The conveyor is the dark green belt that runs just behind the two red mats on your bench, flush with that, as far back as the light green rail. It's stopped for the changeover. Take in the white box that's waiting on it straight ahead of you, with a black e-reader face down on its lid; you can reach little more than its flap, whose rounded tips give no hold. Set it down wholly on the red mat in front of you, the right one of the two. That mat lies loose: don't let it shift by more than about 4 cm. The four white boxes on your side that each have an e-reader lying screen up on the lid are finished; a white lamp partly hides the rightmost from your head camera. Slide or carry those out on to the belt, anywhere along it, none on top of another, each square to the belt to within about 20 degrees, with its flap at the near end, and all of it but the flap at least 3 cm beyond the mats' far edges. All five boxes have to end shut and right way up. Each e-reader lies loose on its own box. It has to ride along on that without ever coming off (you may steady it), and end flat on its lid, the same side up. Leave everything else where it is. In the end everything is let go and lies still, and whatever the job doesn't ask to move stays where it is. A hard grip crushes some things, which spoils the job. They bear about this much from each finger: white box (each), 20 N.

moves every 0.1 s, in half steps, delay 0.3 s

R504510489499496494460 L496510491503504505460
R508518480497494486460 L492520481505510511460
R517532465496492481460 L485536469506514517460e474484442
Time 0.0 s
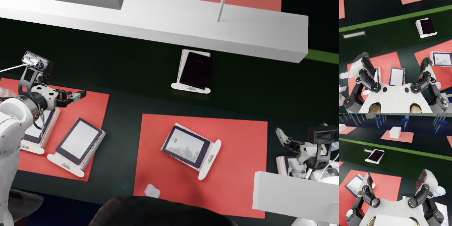C571 R596682303491530595600500510115e567705185 L428676337535559573590500457114e383683228

R519538457496488474460 L479544462509516521460e473482428
R525548449493486471460 L473556453508520525460
R525550447493486469473 L474558450508522525474
R519534465496492481489e525474441 L482538467504512516490
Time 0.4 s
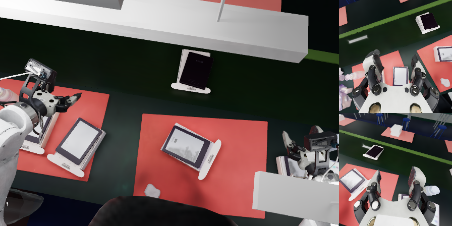C571 R598686298489533594598487516064e568703180 L426681332536558573585512449062e381682221

R516534463496492481500e530468436 L482538467506512517500
R517546451491486469500 L480542459512520524500
R514536464492492481500 L486538466503512514500
R517530467496492482500e518470455 L484536467504512516500
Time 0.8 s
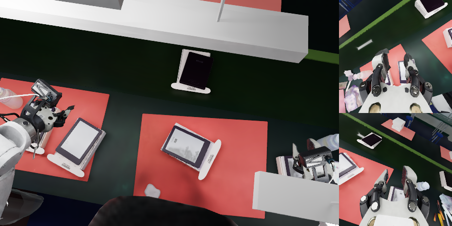C571 R602693290487537592592470525037e571700169 L422689325536559572575528440037e380681208

R519538457495486470500e522460442 L478542460512522524500
R514538462491490479500 L485536469505514513500
R514534464494490481500 L482538467503512514500e490468457
R520540454496486472500e522450446 L478544460510520524500e484452446
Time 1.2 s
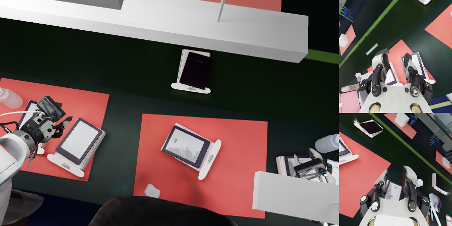C571 R605700282487542590582454534037e574694160 L419697317537560572561543433037e381679198

R524552443493486469500e533426429 L475560446509524529500
R521556440490482465500 L475560446508522527500
R511536460491490479500 L484540465501512514500e479448470
R514534462494492481500e527442465 L484538465503512514500e472438476
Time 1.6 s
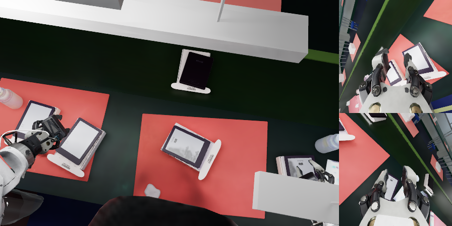C571 R609708273487548587567439543037e578685150 L414707309537560571541558430037e380671187

R518538455496486472500e530430460 L478546458510520524500
R513542458492488481500 L481542463502514518500
R513538460492490481500 L485540462502514516500
R518540455494488473500 L482546457509520521500
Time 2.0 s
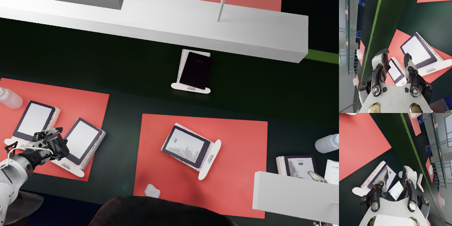C571 R612715265489552584552431550037e582674142 L411714302536561570526566429037e377663180

R515536460494492481500 L483544461504512516500
R515536460496490482500 L483542461504512516500
R520540454496486474500 L482546457509518521500
R516542455493492479500 L482546459502514516500
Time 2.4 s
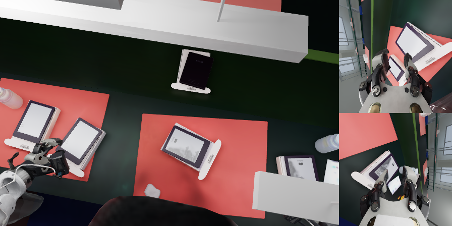C571 R615721257491556582537425555037e583667138 L407721296536562570509572431037e376656177

R513540458494492481500 L484544458501514514500
R516542453495488479500 L480544459506516519500
R517546451494490481500 L479548453504514518500
R510528471496496491500 L489528472502508508500
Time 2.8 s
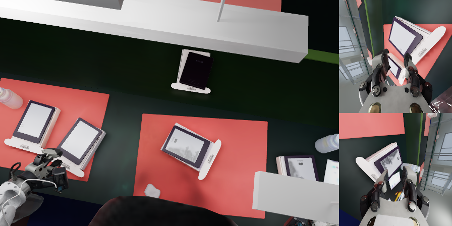C571 R618727251494559580521422559037e583663136 L405728290536562569494576435037e376652175

R507522478498496492500 L491522477501506506500
R509522477500494490500 L491522479504508509500
R508526473496496491500 L490524476502508508500
R505522478496496493500 L493520479501506506500
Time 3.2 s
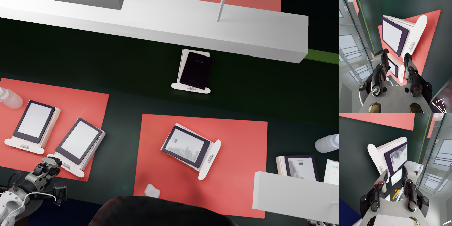C571 R621733244496561579510422561037e583661135 L401734284536563569482577439037e376649174

R506516482499496494500 L492518483499504506500
R505514485499498494500 L495514487499504504500
R504512489 L495510489501504504500
R504512489499498496500 L495510489e508506492
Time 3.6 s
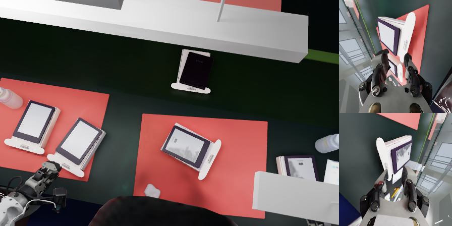C571 R622737240497562578503422563037e582660134 L400738280536564568476577441037e376648173

R504510489 L495512489501502504500e508506492
R504510489497498497500 L496510491501502504500
R502508491 L498508492
R501506494 L497504495
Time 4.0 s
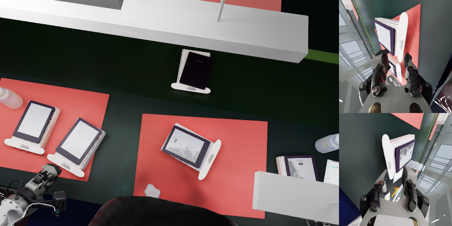C571 R623740238498563578500422563037e582660134 L399740278535564568472577442037e376649173

R500504498 L499502496
hold
hold
hold
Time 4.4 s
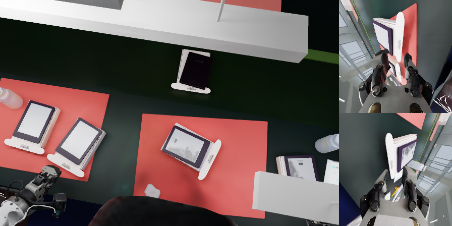C571 R623740237498564577499423564037e583660134 L399741277535564568471577442037e377649173

R505514505 L502516510
R510530510 L506530519
R513536513 L510534524502498500500
R511532512 L509532523
R508520508502500498500 L508522517
R503514514 L508514517
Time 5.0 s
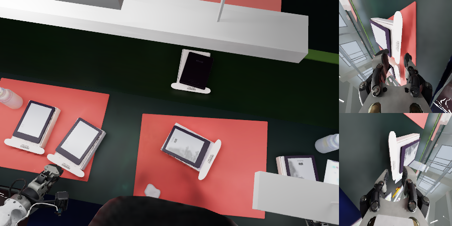C571 R625745238498564577499423564037e584662136 L399745280535564568472577442037e376652175

R500510518 L508510519
R498508519 L508508517
R499506515 L507506515
R501506512 L507508511
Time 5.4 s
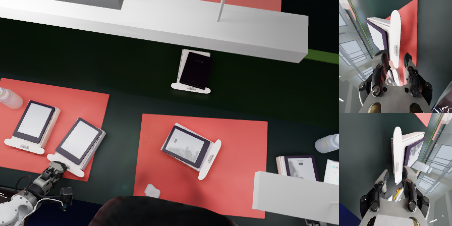C571 R626749241499563577498423563037e586665139 L401749283535564569472577442037e376657178

R501506512 L507506511
R500506510 L505506511
R498506511 L505506513
R499504506 L504504507
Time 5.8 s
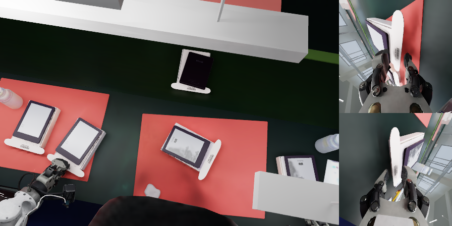C571 R626750244499563578498422563037e587667141 L402750285535564569472577442037e376659180

L501502504
hold
hold
hold
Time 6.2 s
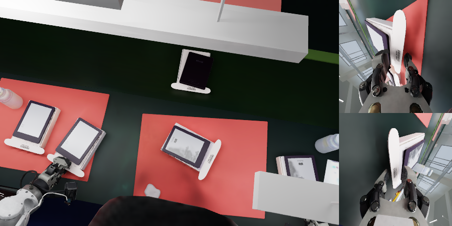C571 R626750245499563578498422563037e588667141 L403751287535564569472577443037e376660181

hold
R500492500496500501469 L500490500495500503468
R500482500494500501469 L500480498489500507468
R500478502496498499481 L500474502493500506481
R500482500 L500482500495500503500
R501492506 L501492506
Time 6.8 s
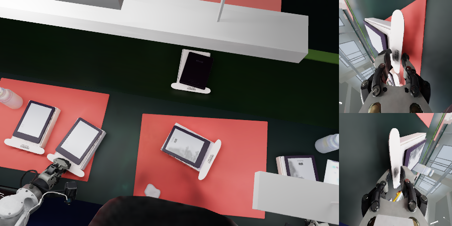C571 R626749245499565576498424565006e588667141 L403749287533568566470574439007e375659181

R504496516 L504496518
R506498534 L514498536500496500500
R506498546500496502500 L523498546502492500506
R508496560500494502500 L537496555502488500500
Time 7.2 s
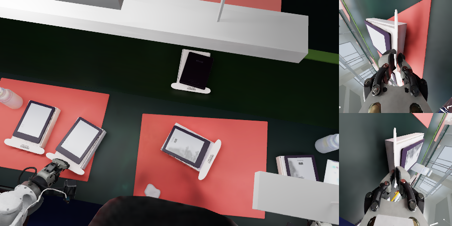C571 R626747246498566575498425566004e590666142 L403747288532570564469572437005e374659182

R507494568502492500500 L546494559502484500500
R502494547502494500500 L536492541503492497500
R494496545502504500500 L538494539503490497500e510532524
R488500554500510500500 L542498548500484498500
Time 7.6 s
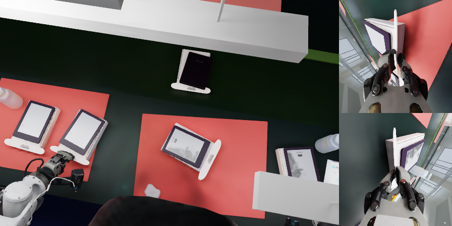C571 R628748256495567574496426567004e594668147 L408748297525571566474571434005e375665187

R483492559502508502500 L546494549502486498500
R481492562504508501500 L542492558503488497500
R481494568504510499500 L537496563502488498500
R481494562502508502500 L530494561502490498500
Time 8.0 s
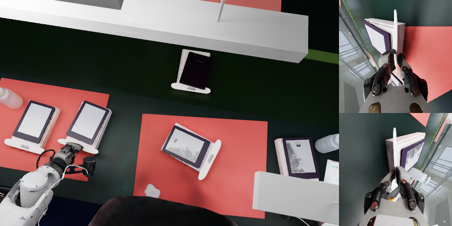C571 R626748266500567574499426567004e597673154 L416748307518570569481571432005e380675193

R481492562502508502500 L523496563502494498500
R487494567502508502500 L518498570
R485492561504506501500e507522539 L515496564
R489492560504510501500 L515494566
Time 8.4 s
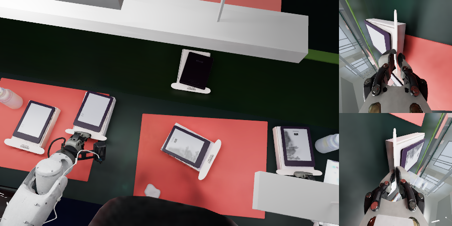C571 R624748278506567574504426567004e597678160 L421748319515570570486571431005e385684202

R488496562500514500500 L516498568e507514568
R485494561502514502500 L514498562e505508565
R492492563504510501500 L512498563
R499496566502508502500 L514500569
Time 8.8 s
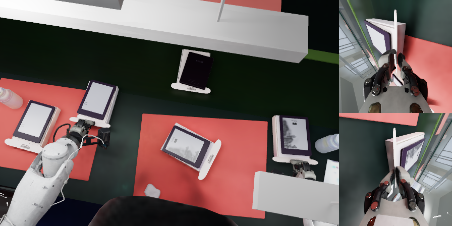C571 R622748288511567573508426567004e597683167 L424747330515570570487572432005e388688212

R504492561502508502500 L513498565
R506492562 L515498564
R509496566 L516500570
R509494559 L514498562e516494562
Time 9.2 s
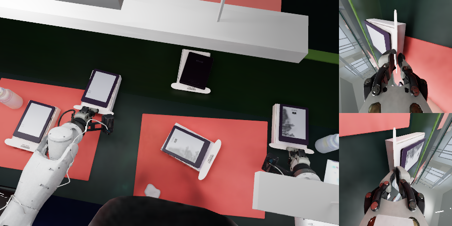C571 R622748301516567573513426566004e595690179 L426748344515570570486572432005e391690226

R509494559 L514496562e515490564
R511496565 L514498571
R509494559 L513496565
R508494562 L515498564
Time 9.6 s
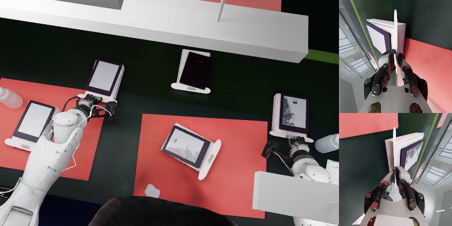C571 R624748312516567573514426565004e594691190 L428748357515570570486572432005e395689238

R510498561 L515500564
R507496558 L516498560
R504494536 L510496537
R502496528 L509498529
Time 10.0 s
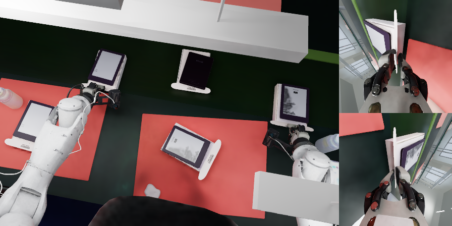C571 R626748322516567573514426566004e594692200 L431748368515570570486572432005e400688247

R502498528 L507500531
R503496530 L509498531
R502496526 L508498525
R501498522 L507498521
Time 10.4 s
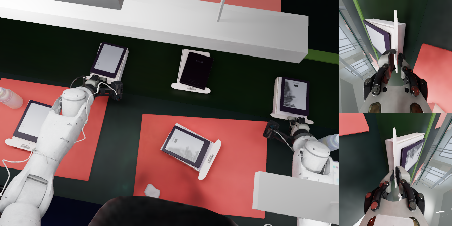C571 R627748328516567573514426565004e594691208 L432748375515570570486572432005e404686255

R500498518 L506498517
R500496516 L507498515
R499496515 L507500515
R497498515 L507498515
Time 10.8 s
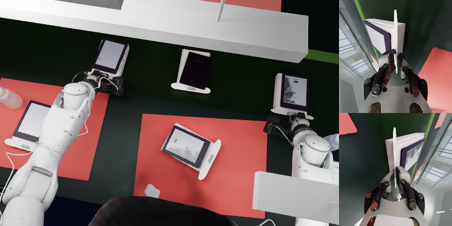C571 R628748332516567573514426565004e593690212 L433748379515570570486572432005e407684259

R497498515 L507498513
R498498511 L506498509
R497498507 L505498503
R497498505 L504498501
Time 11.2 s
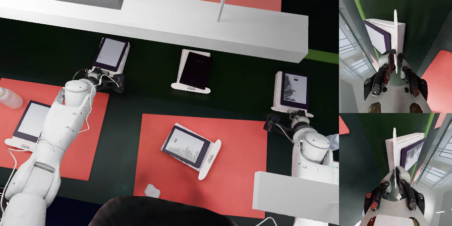C571 R629748335516567573514425565004e593689215 L433748382515570570486572432005e409683262

R497498503
R497496503
R497498503
hold
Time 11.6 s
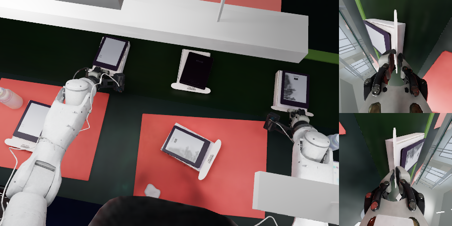C571 R629748335516567573514425565004e593689216 L433748382515570570486572432005e410682262

hold
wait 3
R500500500500500500533 L500500500500500500532
R500500500500500500533 L498500500500500500532
R496488484500500500522 L495490489500500500522
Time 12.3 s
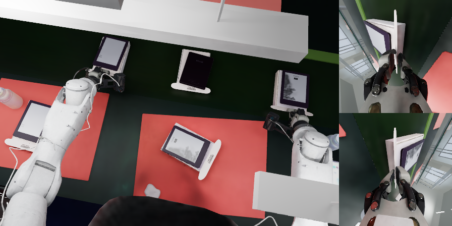C571 R628748335516566573514425565009e592689215 L434748382515569570486572432009e409682262

R493474471500500500505 L491478477500500502505
R485464450498494500500 L483468461
R476456440498488502500 L480462449
R463466447498480502500 L467468444
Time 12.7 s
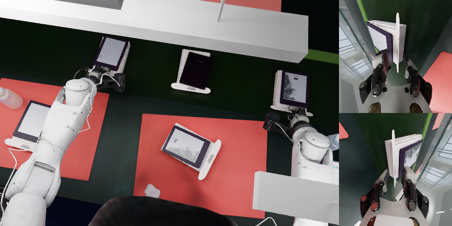C571 R627744332515566573514425565035e594689210 L434745379515569571486572432036e406684258

R453480457497474505500 L456476442
R462492470497478503500 L459488456
R468494475497478503500 L459494456e448488461
R457496475497472505500 L452498450500500500500e440480454
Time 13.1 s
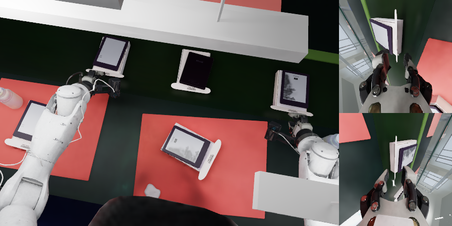C571 R619737323502567574506426567035e599687199 L428738369515569571486572433036e397685249

R466498477498478502500e527472484 L451502458
R466502477497478503500e526472486 L455504455500502500500
R457504473495472505500 L450500450
R466502479497478503500 L451504456
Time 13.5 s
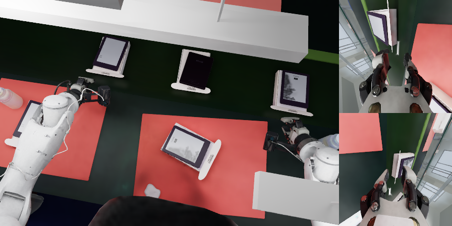C571 R611736319487567573497426568035e603683195 L420737361516568571486573433036e387683240

R468500479498478502500 L455504457
R457500475499474504500 L452502451502502500500
R468504479497480503500 L453504457
R466504479497478503500 L452506453
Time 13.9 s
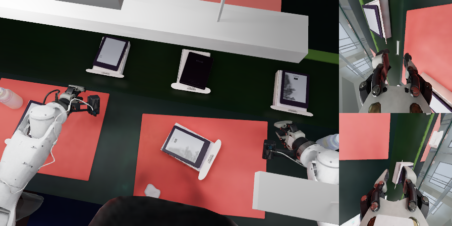C571 R602736314472567568488427567035e607679194 L412737352517568572486574434036e380679231

R460502476499472504500 L450502450
R469502480498478502500 L453504457e466460467
R468504479497480503500 L455504455500500502500e468458466
R460502476497474505500 L450504450
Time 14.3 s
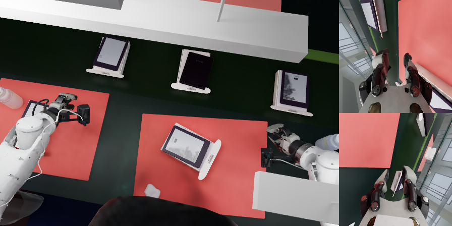C571 R594736310458567561478427565035e609677194 L403737343518567572486574434036e374674223

R469502480497478503500 L457508454
R469502480498478502500 L455504455498502502500
R460500476499474504500 L450500450
R469504480497480505500 L453504455
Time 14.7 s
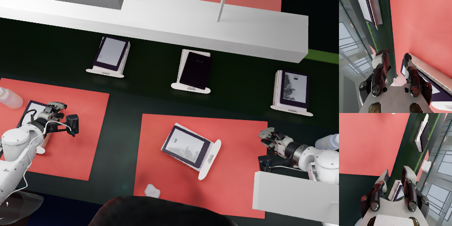C571 R587736306448567553471427562035e610675195 L396737336518567572485575435036e369667217

R469502482499480504500 L457506454500500500500
R460502476499474504500 L452502451
R465502481497478505500 L453506455
R465502483497478505500 L455504455
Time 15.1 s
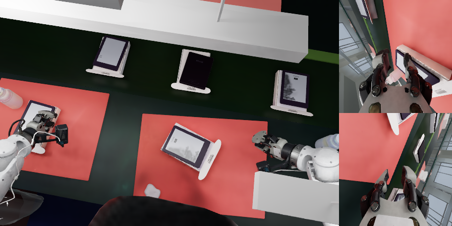C571 R580736302437565543464426557035e610675198 L388737328519566573484576436036e366661209

R458502479499474504500 L450502450500502500500
R465504481498478502500 L455504457e496472472
R465506481497478505500 L451506456
R460506478497474505500 L450504450
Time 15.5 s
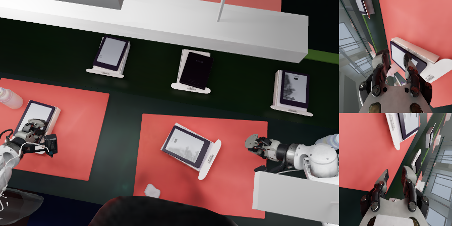C571 R570736297427563528456426550035e608676202 L378737317520565573484576437036e365656202

R465506481499480504500 L453506455500500502500
R465508483499480504500 L453510457
R465514479497476505500e495496530 L455512457
R463512482499478504500e497492531 L453514457
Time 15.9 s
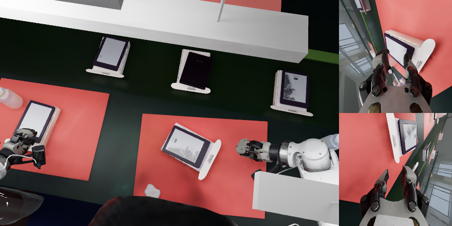C571 R563737292422560515450424543035e607677207 L370737309521565573483576438036e365653196

R483508489498488500500 L472508476
R486508491498490500500 L477510481
R484508491498490502500 L479510480
R484508491498490502500 L477512479
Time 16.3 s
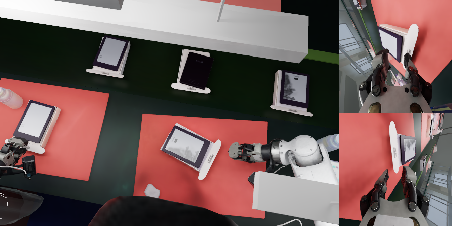C571 R557739289419558505447424537035e606677211 L364739303520565573483576437036e366652193

R488508492498492500500e502490516 L481510482500500500500
R490508494500494500500e506486515 L484508485
R494508493500494500500 L487510487
R495506495498494500500 L487508489
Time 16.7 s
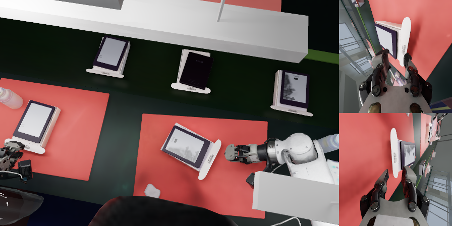C571 R554740288418557499446423534035e605677213 L361741300521564574483577438036e366652192

R493504495 L489508488
R493504495500496500500 L489508488
R495506495e505488511 L491508488
R495504497e505488511 L492506492
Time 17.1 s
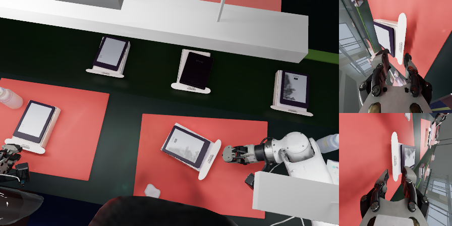C571 R552741287418556495445423532035e605676216 L359742298521564574483577438036e367652191

R504504499 L495504495
L497502497
hold
hold
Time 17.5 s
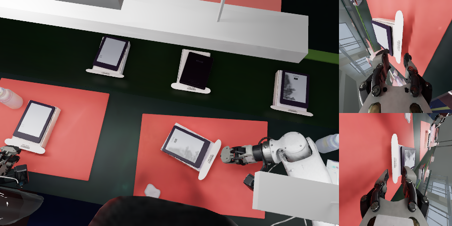C571 R551741286418556495445422531035e605675217 L358742297521564574483577438036e367652192

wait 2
R492512508 L502512508
R483522516 L506522515500498500500
R478526519500498500500 L509524521
R482524519 L507522521502496500500
R487516513 L504514516
R488512509e493494522 L506508517
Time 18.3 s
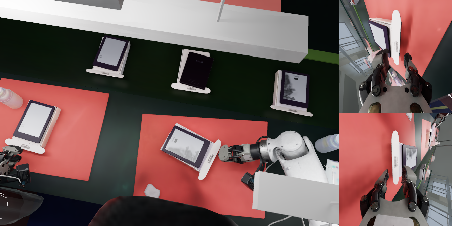C571 R549745289418557495445423531035e603676219 L359746299520565574484576437036e367654193

R485510507e495492522 L504508518
R487510507 L504508519
R487506507 L504506516
R489504507 L503504514
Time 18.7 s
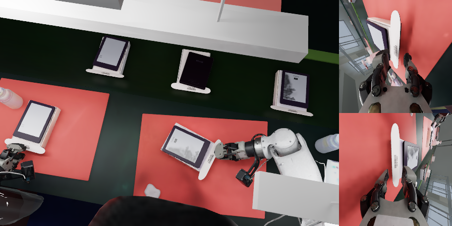C571 R546748291418557494445423531035e600677224 L360749302519564574485577438036e367657196

R489506505 L503506514
R489506507 L503506514
R489506505e493494516 L503504514
R495504503e499492513 L500502510
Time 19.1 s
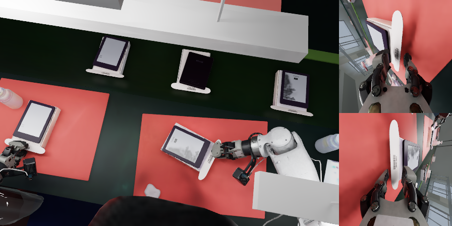C571 R544749292418557494445423531035e599677225 L360750304519564574485577438036e367658198

L499500504
hold
hold
hold
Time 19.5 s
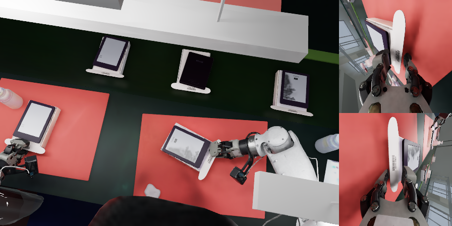C571 R543750293418557494445423531035e598677227 L360751306519564574485577438036e367659199

R500490500498498498470 L500490500495500503470
R500480500497498497470 L500480500489500505470
R500478500499500496482 L501476504492502502481
R502484500 L501482504494502501500
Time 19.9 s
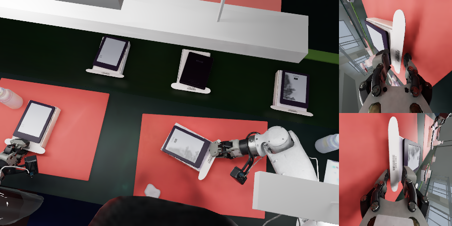C571 R543749293418557493444424532016e599676227 L360750305518567572484574435017e366658199

R499492496498502498500 L501494504
R493496495498504498500 L503496512
R485498489500510500500 L505498523
R478500485500514500500e523492468 L506498534
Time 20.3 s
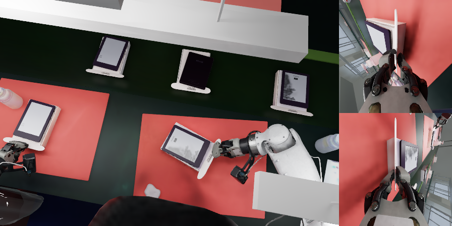C571 R543746293419558493443425533004e601675225 L360747306518570569483572432004e365655200

R472500478500516500500e524492462 L506496544502506500500
R468500477500518500500 L505496550502510500500
R459500474498522502500 L507496558502510500500
R453500474498524502500 L512496563502508500500
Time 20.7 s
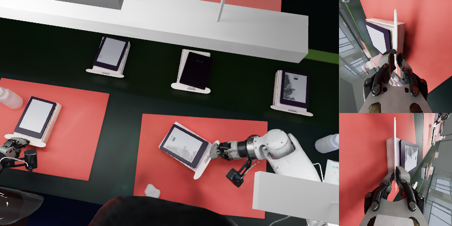C571 R538746291419559503447425539004e605674219 L361748312520570569481571433004e365657206

R449498475500524500500 L515496564500506500500
R447498475500524500500 L519494563500506500500
R446496480498524502500 L521494563
R447498481498524502500 L523494563
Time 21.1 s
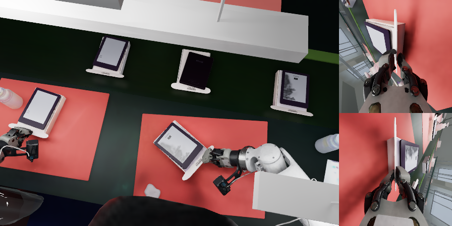C571 R531746288421559516454425547004e607674211 L363748322523570567478571433004e365659214

R445498486498526502500 L524494562502502500500
R444498488498526502500 L526496562
R443498493500524502500 L526496562
R442496497500524502500 L528496561
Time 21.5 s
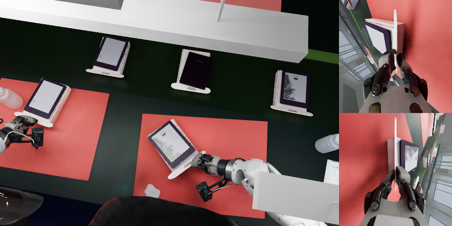C571 R521746285426559532464425555004e607677205 L367748333524570567476571434004e367664223

R441496501498524502500 L530496561502498498500
R439496504498524502500 L532496558
R441496509500526502500 L532496558502496500500
R439496512500526502500 L532496558
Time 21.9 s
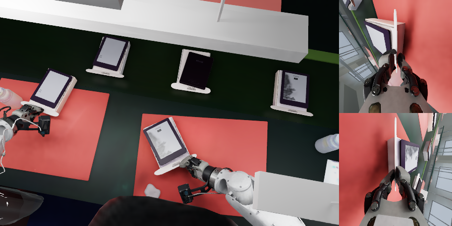C571 R511747286433559545475425561004e603683202 L372747345524570567476571434004e371668232

R439494518498526502500 L532498558502496498500
R440494524499524504500 L530498559502494498500
R444496531501524504500 L532498558502494500500
R447498537500526502500 L532498558502494500500
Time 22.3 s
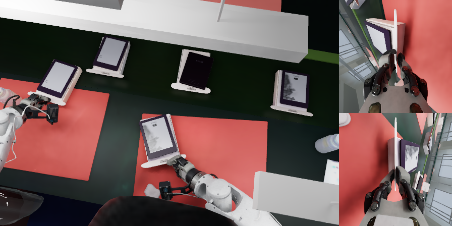C571 R500746289444559557487425565004e593692202 L377748356522570568478571434004e377672240

R447498547500526500500e412542512 L532498558502494498500e535500554
R449496555500526502500e407536517 L529498557500494498500e537496555
R469498536500516502500 L519498537
R480500539500512500500 L520498532500494500500
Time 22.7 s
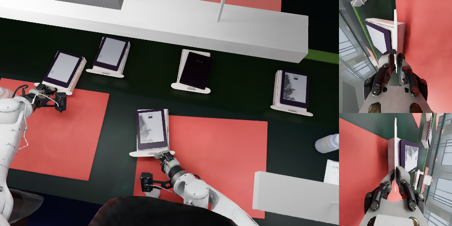C571 R488746298456559568501425566003e578700205 L383748368519570569482572433004e384674250

R485502553500512500500 L518502535500492500500
R483494559500512502500 L525500537502492498500
R493496534500508500500 L516496523
R498496529 L510496518
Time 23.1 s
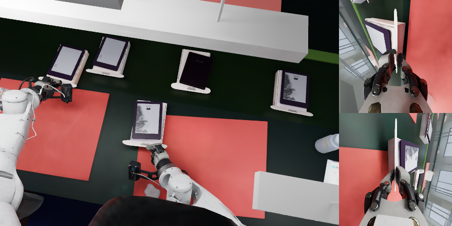C571 R483746307462559572508425566003e567703208 L386748375516570570485571432004e390674257

R501500531 L506498519
R504498534 L509496523502498500500
R504498528 L508498519
R503498522 L507498515
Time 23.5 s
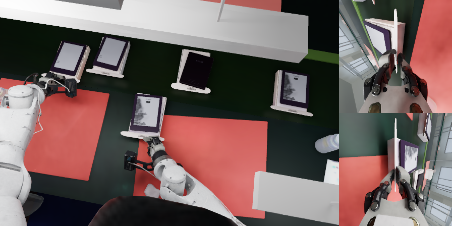C571 R482746312464559572510425566003e563704212 L387748378515570570486572432004e394674261

R502498518 L507498511
R502498516 L507498511
R502498516 L507498511
R502498516 L509498510500498500500
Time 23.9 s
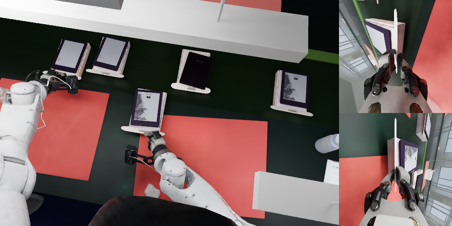C571 R482746316464559572510425566003e562703215 L388749380514569571487572432004e397672265

R501498514 L509498510
R502496510 L506498507
R501498506 L505498505
R501498504 L505498503
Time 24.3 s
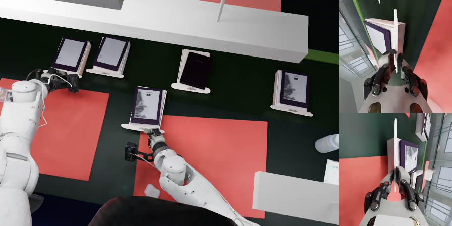C571 R482746319464559572510425566003e561703217 L389749382513570571487572432004e398672266

L505498503
R500496502 L505498503
R500496502 L505498503
L504498501
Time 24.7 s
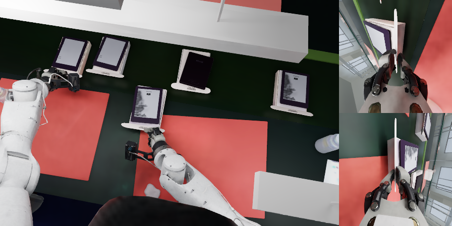C571 R483746319464559572510425566003e561702217 L389748382513570571487572432004e399671267

hold
hold
hold
hold
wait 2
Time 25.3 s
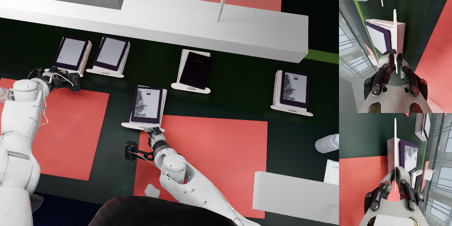C571 R483746319464559573510425566003e561702218 L390748382514569571487572432004e399671267

hold
R502502516 L498500500500500500533
R501502531 L500500500500500500533
R503502551 L499490494500500500522
R504504561 L499482486500500500505
R506502570 L494478475
R507502574 L495476470
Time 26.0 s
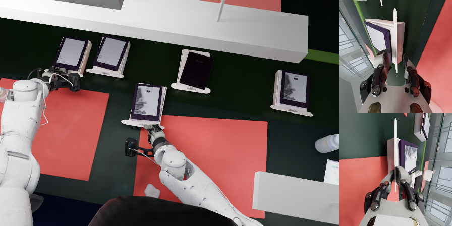C571 R482746324464559572510425565003e559701221 L390747382514570571487572432035e397672265

R506502554 L497482478
R506502554 L496476474
R504504563 L496468466
R506498554 L492474475
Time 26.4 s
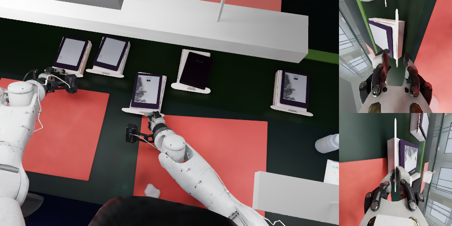C571 R483746339464559572509425566003e553696231 L388742377514570571488572432036e389674256

R508500552 L497478476
R504506552 L496474474
R506504552 L494474475
R505502532 L496486484
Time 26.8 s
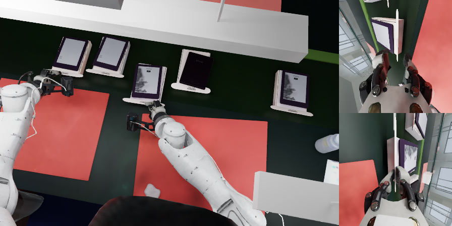C571 R483747349463559572510425566004e548691239 L388736371514570571488572432035e383674249

R506502525 L497490486
R506504525 L497488486
R506502525 L497486488
R505502521 L498490490
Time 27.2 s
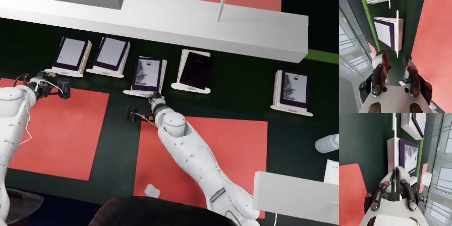C571 R483747356464559572510425566004e543685244 L387733368514570571487572432035e380673245

R504502518 L498492492
R506502515 L498494492
R506502515 L499494494
R506502515 L497494495
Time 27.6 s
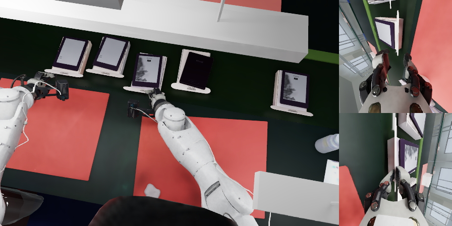C571 R483747360464559572510425566004e539681248 L386731366514570571487572432035e379673243

R505500513 L497492495
R504500509 L499494494
R505502505
R505502503
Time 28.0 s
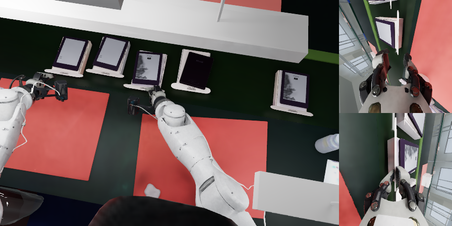C571 R483747362464559572510425566004e535677250 L386729365514570571487572432036e378672242

R504502501
hold
hold
R502504500
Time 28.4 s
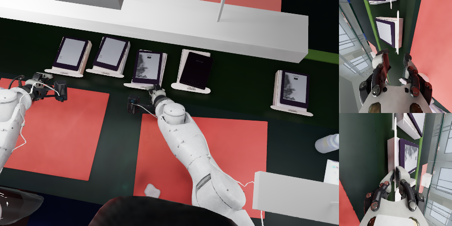C571 R483747363464559572510425566004e533675251 L386729365514569571487572432036e377672241

hold
hold
hold
hold
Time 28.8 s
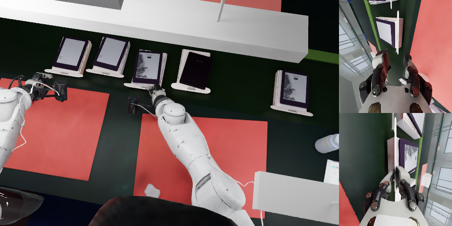C571 R483747363464559573510425565004e533675251 L386729365514569571487572432036e377672241

R502500500500500500527
R500500500500500500527
R503490487500498500518
R507480476
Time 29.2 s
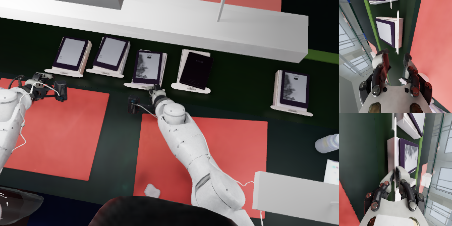C571 R484747363464559573510425565012e535676250 L386729365514570571487572432036e377672241

R522472460
R528464453502500502500
R546464467508502500500
R557472481510504498500
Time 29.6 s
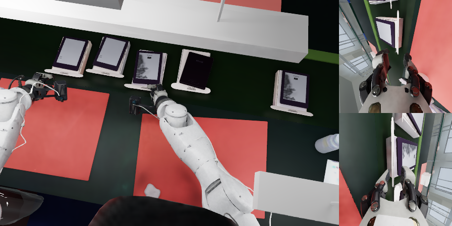C571 R486744359464559572509425566030e544683246 L386729365514570571487572432036e377672241

R551484490505504497500
R551494497507504496500
R556502502510504498500
R558510501507504496500
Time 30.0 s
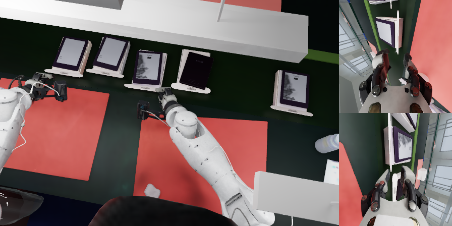C571 R496738355467556576510422562030e557690239 L386729365514570571487572432036e377672241

R533506501
R521506501504502499500
R523508501506502499500
R528516498
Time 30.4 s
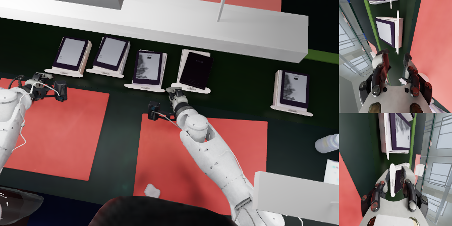C571 R506739355470553580509419557030e562692236 L386729365514570571487572432036e377672241

R522514497503502497500
R516508500
R514510497
R514508499502500500500
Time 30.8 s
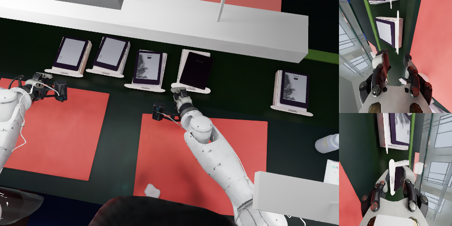C571 R511740356472550582510416554030e564692235 L386729365514570571487572432036e377672241

R514508499
R514510499502502498500
R510508498
R503506497
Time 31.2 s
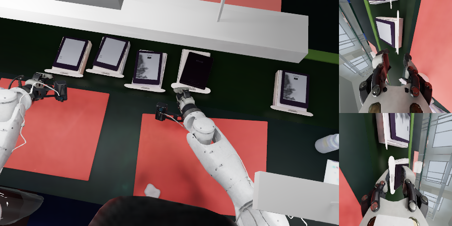C571 R513741356472549583510416553030e565692235 L386729365514570571487572432036e377672241

hold
hold
hold
hold
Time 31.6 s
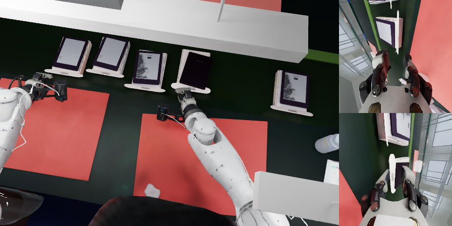C571 R514742356473549583510416553030e565692235 L386729365514570571487572432036e377672241

R501516506
R503530514
R506538517
R506536519
R506528527
R508520533
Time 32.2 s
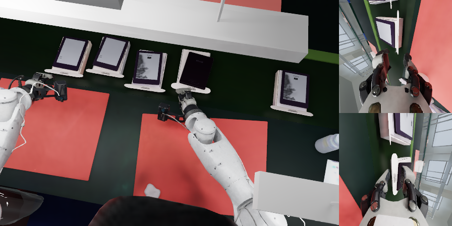C571 R515748359473548583510415552030e561691238 L386729365514570571487572432036e377672241

R507508537
R508502535
R505498521
R506492509
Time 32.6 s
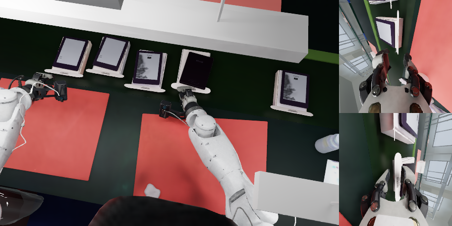C571 R516752365473549583510415553030e555687243 L386729365514570571487572432036e377672241

R502488502
R500470500
R498454500
R498464502
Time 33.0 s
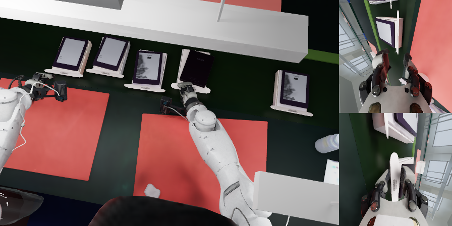C571 R517751367473549583509415553030e554685245 L386729365514570571487572432036e377672241

R498484502
hold
hold
hold
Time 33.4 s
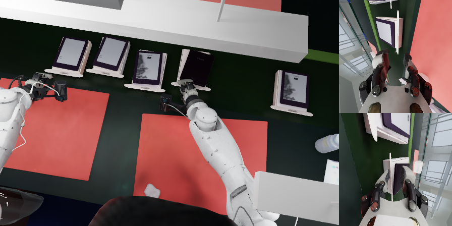C571 R517745367473548583509415552030e558686244 L386729365514570571487572432036e377672241

hold
R499510496500500500481
R498516492500500500481
R498516492500500500487
R497512497498500500500
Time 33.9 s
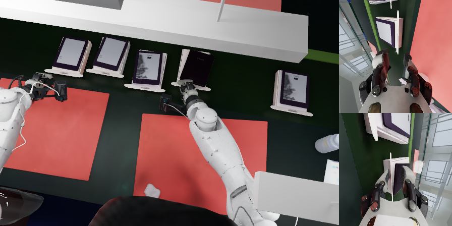C571 R517745367473549583509415552024e557686244 L386729365514570571487572432036e377672241

R498512498496500501500
R497508507494498501500
R501504512494498501500
R504502516494500501500
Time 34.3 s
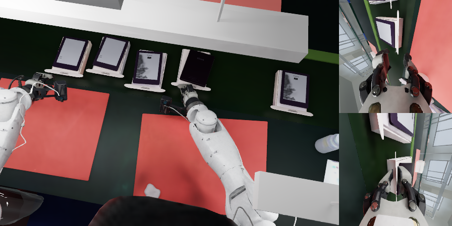C571 R517749365473550582510417554011e556686244 L386729365514570571487572432036e377672241

R500500510
R499496504
hold
hold
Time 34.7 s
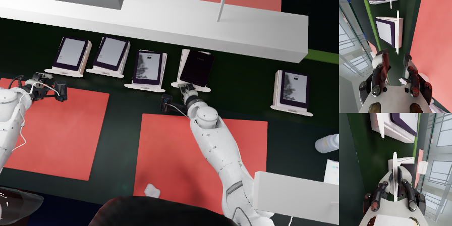C571 R517750367473553580510419557011e554684246 L386729365514570571487572432036e377672241

hold
hold
R500500500492500502495
R500502500482500504495
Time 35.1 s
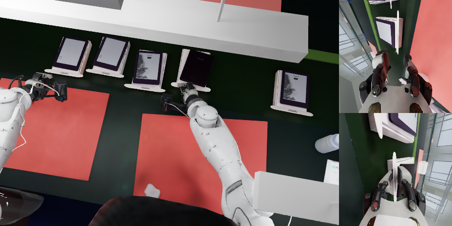C571 R517749367472554580510419558010e554683247 L386729365514570571487572432036e377672241

R500492500478500503500
R502490498474500504500
R500488490484498504500
R498488482495498503500
R503496467497490505500
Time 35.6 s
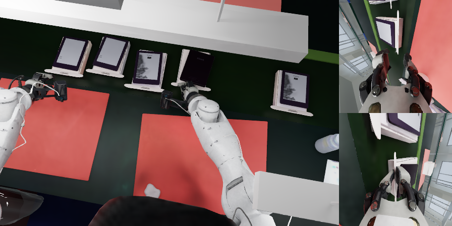C571 R517748367470564571512429570005e555682248 L386729365514570571487572432036e377672241

R509500459497484507500
R520502452499478506500
R523502448499474506500
R526504443499474504500
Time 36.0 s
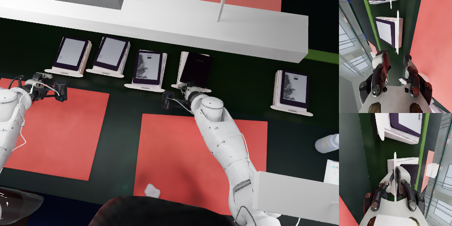C571 R518746362464565567510431572005e562683246 L386729365514570571487572432036e377672241

R525504439500476502500
R507508431500486500500
R489508425
R482506447
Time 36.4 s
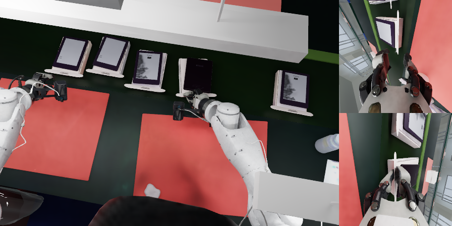C571 R522745351450562560500431572005e574686239 L386729365514570571487572432036e377672241

R480506447
R479504437
R482506447
R484506446
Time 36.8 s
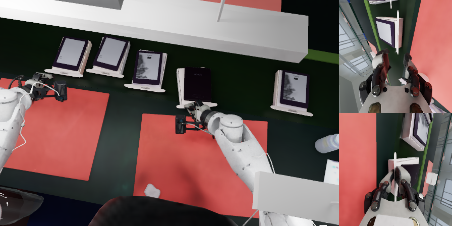C571 R521746341450562560499430572005e581689230 L386729365514570571487572432036e377672241

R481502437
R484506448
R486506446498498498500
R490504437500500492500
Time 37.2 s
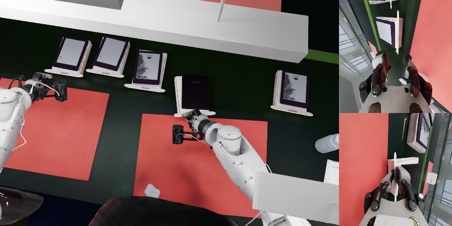C571 R518746329450563560499430572005e584692222 L386729365514570571487572432036e377672241

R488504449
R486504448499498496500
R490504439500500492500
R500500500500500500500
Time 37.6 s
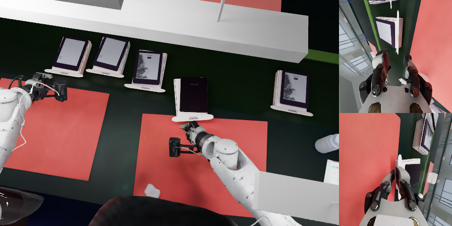C571 R515746319451564559496431572002e587693215 L386729365514570571487572432036e377672241

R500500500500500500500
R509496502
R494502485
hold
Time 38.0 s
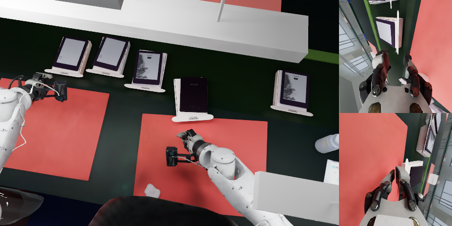C571 R515746315453565560495431572002e588694211 L386729365514570571487572432036e377672241

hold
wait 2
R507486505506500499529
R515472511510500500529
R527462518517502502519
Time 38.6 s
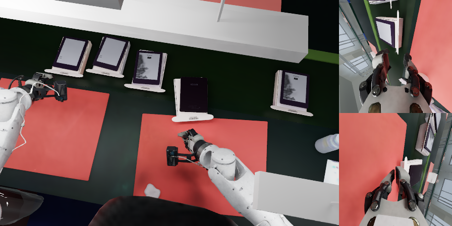C571 R515746314453565560495430572007e589693210 L386729365514570571487572432036e377672241

R536460523523502501500
R531484518518502500500
R521506512512502499500
R514518507508500500500
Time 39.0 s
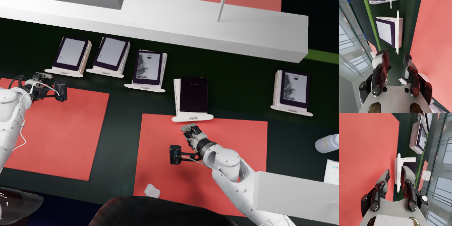C571 R519739317453558567496423563030e591692209 L386729365514570571487572432036e377672241

R512516506506500501500
R512514506
R512512506504500499500
R512510506506500499500
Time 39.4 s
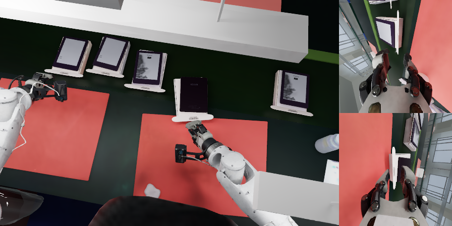C571 R523740320454552572496418557030e593691208 L386729365514570571487572432036e377672241

R509510504506500501500
R504508501
R502506500
hold
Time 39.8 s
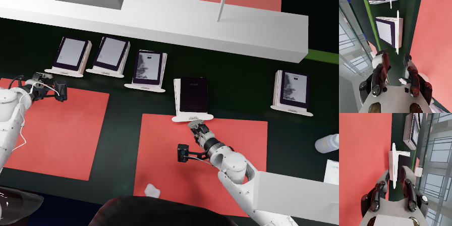C571 R525742321454549574497416553030e593691208 L386729365514570571487572432036e377672241

hold
R501520514
R502534528
R501526522
R500510525
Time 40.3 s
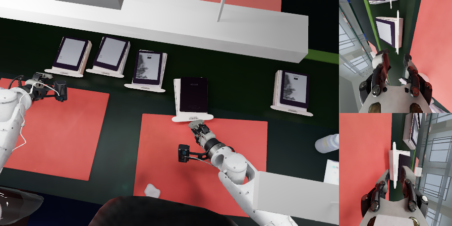C571 R525744322454549574497415553030e592692208 L386729365514570571487572432036e377672241

R496506530
R497504531
R497504523
R499502513
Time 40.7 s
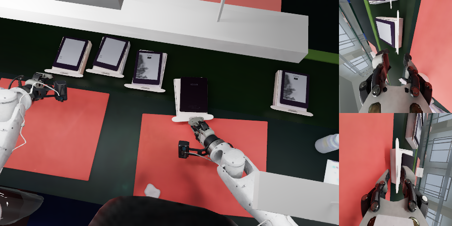C571 R525748327454549574497416554030e589693212 L386729365514570571487572432036e377672241

R499484504
R498468500
R500474502
R500490502
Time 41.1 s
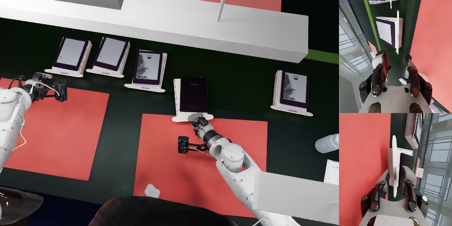C571 R525747329454549574496416554030e588693215 L386729365514570571487572432036e377672241

hold
hold
hold
hold
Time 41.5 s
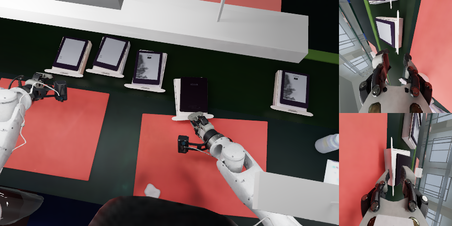C571 R525745330454549574496416554030e589692214 L386729365514570571487572432036e377672241

R500506500500502500481
R502512498500502500481
R499514496500500500487
R499514496498500498500
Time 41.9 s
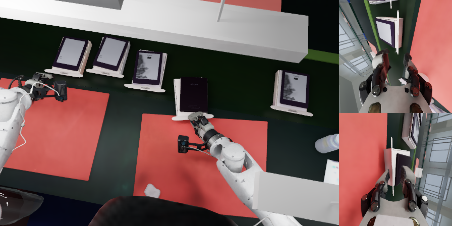C571 R525745330454549574497415553019e588692214 L386729365514570571487572432036e377672241

R498514498
R499514504494500499500
R498510511492500500500
R499504513494500499500
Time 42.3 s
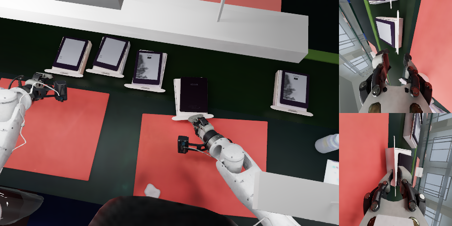C571 R525748329455550574497416555011e587693215 L386729365514570571487572432036e377672241

R498502509
hold
hold
hold
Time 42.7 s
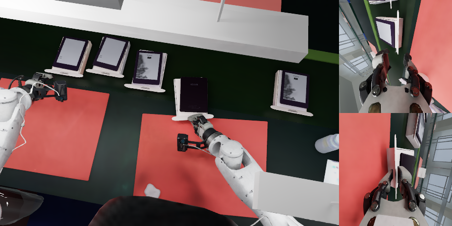C571 R525749331455553572496418557011e587693217 L386729365514570571487572432036e377672241

hold
R500502498490500500495
R502502498482500500495
R502492500477500499500
R502490498475500498500
R501488496485500499500
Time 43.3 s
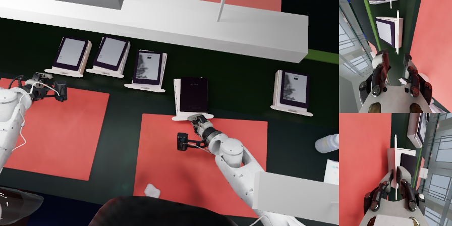C571 R525749331455557568497422563005e586692218 L386729365514570571487572432036e377672241

R499488494
R500496482498500500500
R499500476496500499500
R500504482
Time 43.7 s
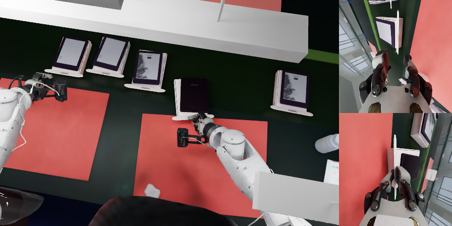C571 R525747330455565562496430571005e587691220 L386729365514570571487572432036e377672241

R499502486
R500502484
R499504480
R499504480
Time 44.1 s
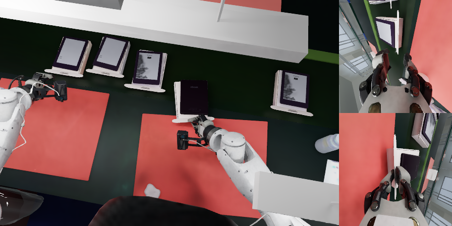C571 R525746327456566561496431572005e588691218 L386729365514570571487572432036e377672241

R500504482
R499502488
R499502494
hold
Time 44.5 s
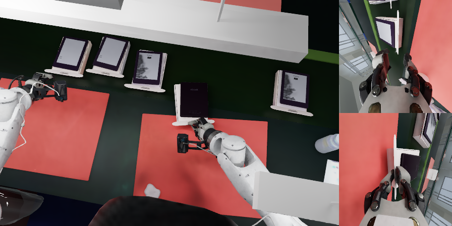C571 R525747324456566561495431572005e589692216 L386729365514570571487572432036e377672241

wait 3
R499502488496500501500
R499502478
R500502463
R499504453
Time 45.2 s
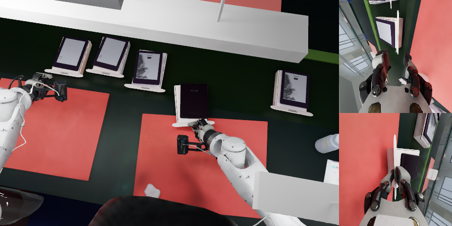C571 R525747323456566560496431573005e589692214 L386729365514570571487572432036e377672241

R498504439
R498502431
R498502427
R500502426
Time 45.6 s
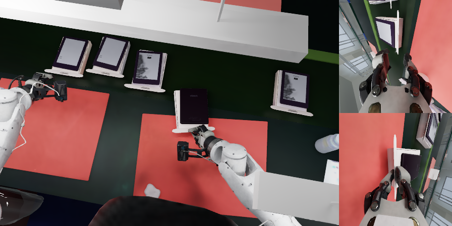C571 R525747313456567560496432573005e593691207 L386729365514570571487572432036e377672241

R499504424
R497504425
R498504453
R499502459
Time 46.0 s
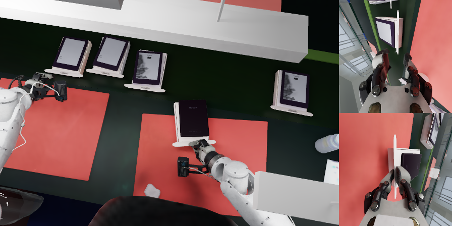C571 R525746300456567560496432573005e597689199 L386729365514570571487572432036e377672241

R500500457498498500506
R499504453
R500502473
R499504476502500500500
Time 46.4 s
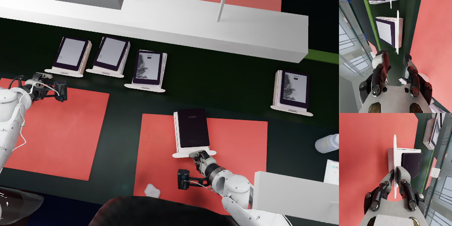C571 R524747290455567559496432574006e600687192 L386729365514570571487572432036e377672241

R499506476
R498508474
R499506478502500500500
R499504480
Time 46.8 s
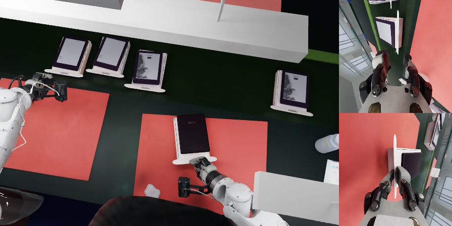C571 R524747286455566560496431573006e602685189 L386729365514570571487572432036e377672241

R497506480
R498506482
R498506482502498500500
R499504488
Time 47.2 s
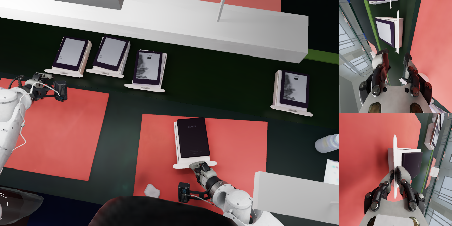C571 R524747282455565561496431572005e603683187 L386729365514570571487572432036e377672241

R498504492
R499502496
R499502496
R499502496
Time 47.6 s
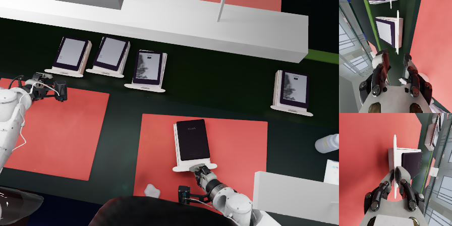C571 R524748281455565561496430571005e604683186 L386729365514570571487572432036e377672241

R497502497
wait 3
R500500498500500500532
R500500500500500500532
R507490496500500500521
R514480491502500500505
R522472481
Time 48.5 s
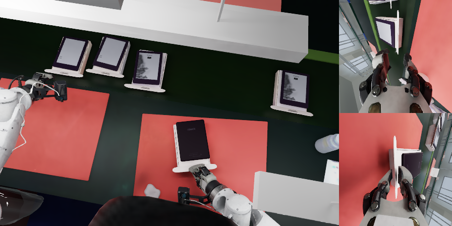C571 R524748279455565561495430572034e605681185 L386729365514570571487572432036e377672241

R527466473
R527454473
R523444476
R514434489
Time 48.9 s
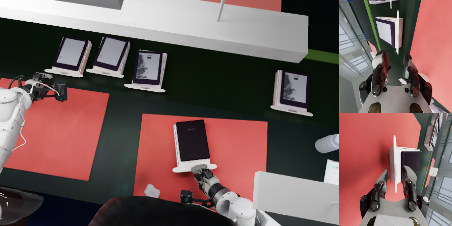C571 R528742275454565561495430571036e609675183 L386729365514570571487572432036e377672241

R507432496
R503456503
R503484503
R503498503
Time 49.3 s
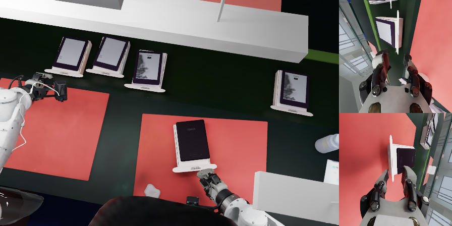C571 R530731272454565561496430572036e613668181 L386729365514570571487572432036e377672241

R503498503
R503498503
R503498503
R503498503
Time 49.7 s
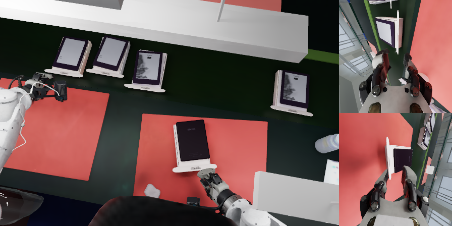C571 R530730272454565561495430571036e614665181 L386729365514570571487572432036e377672241

R503498503
hold
hold
hold
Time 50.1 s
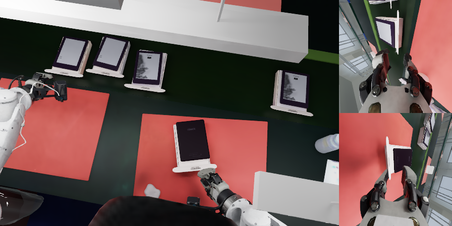C571 R530730272455565561495430571036e614665181 L386729365514570571487572432036e377672241

hold
hold
hold
hold
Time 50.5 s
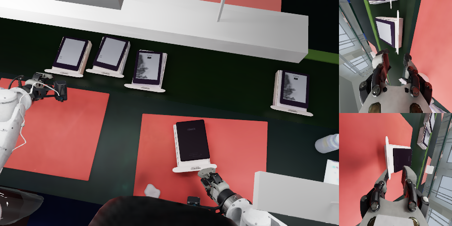C571 R530730272455565561495430571036e614665181 L386729365514570571487572432036e377672241

hold
hold
hold
hold
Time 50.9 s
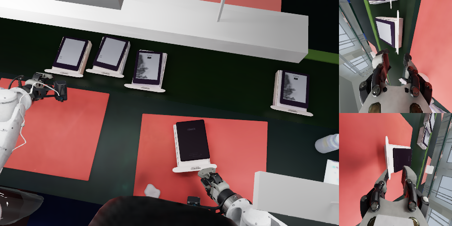C571 R530730272455565561495430571036e614665181 L386729365514570571487572432036e377672241

done
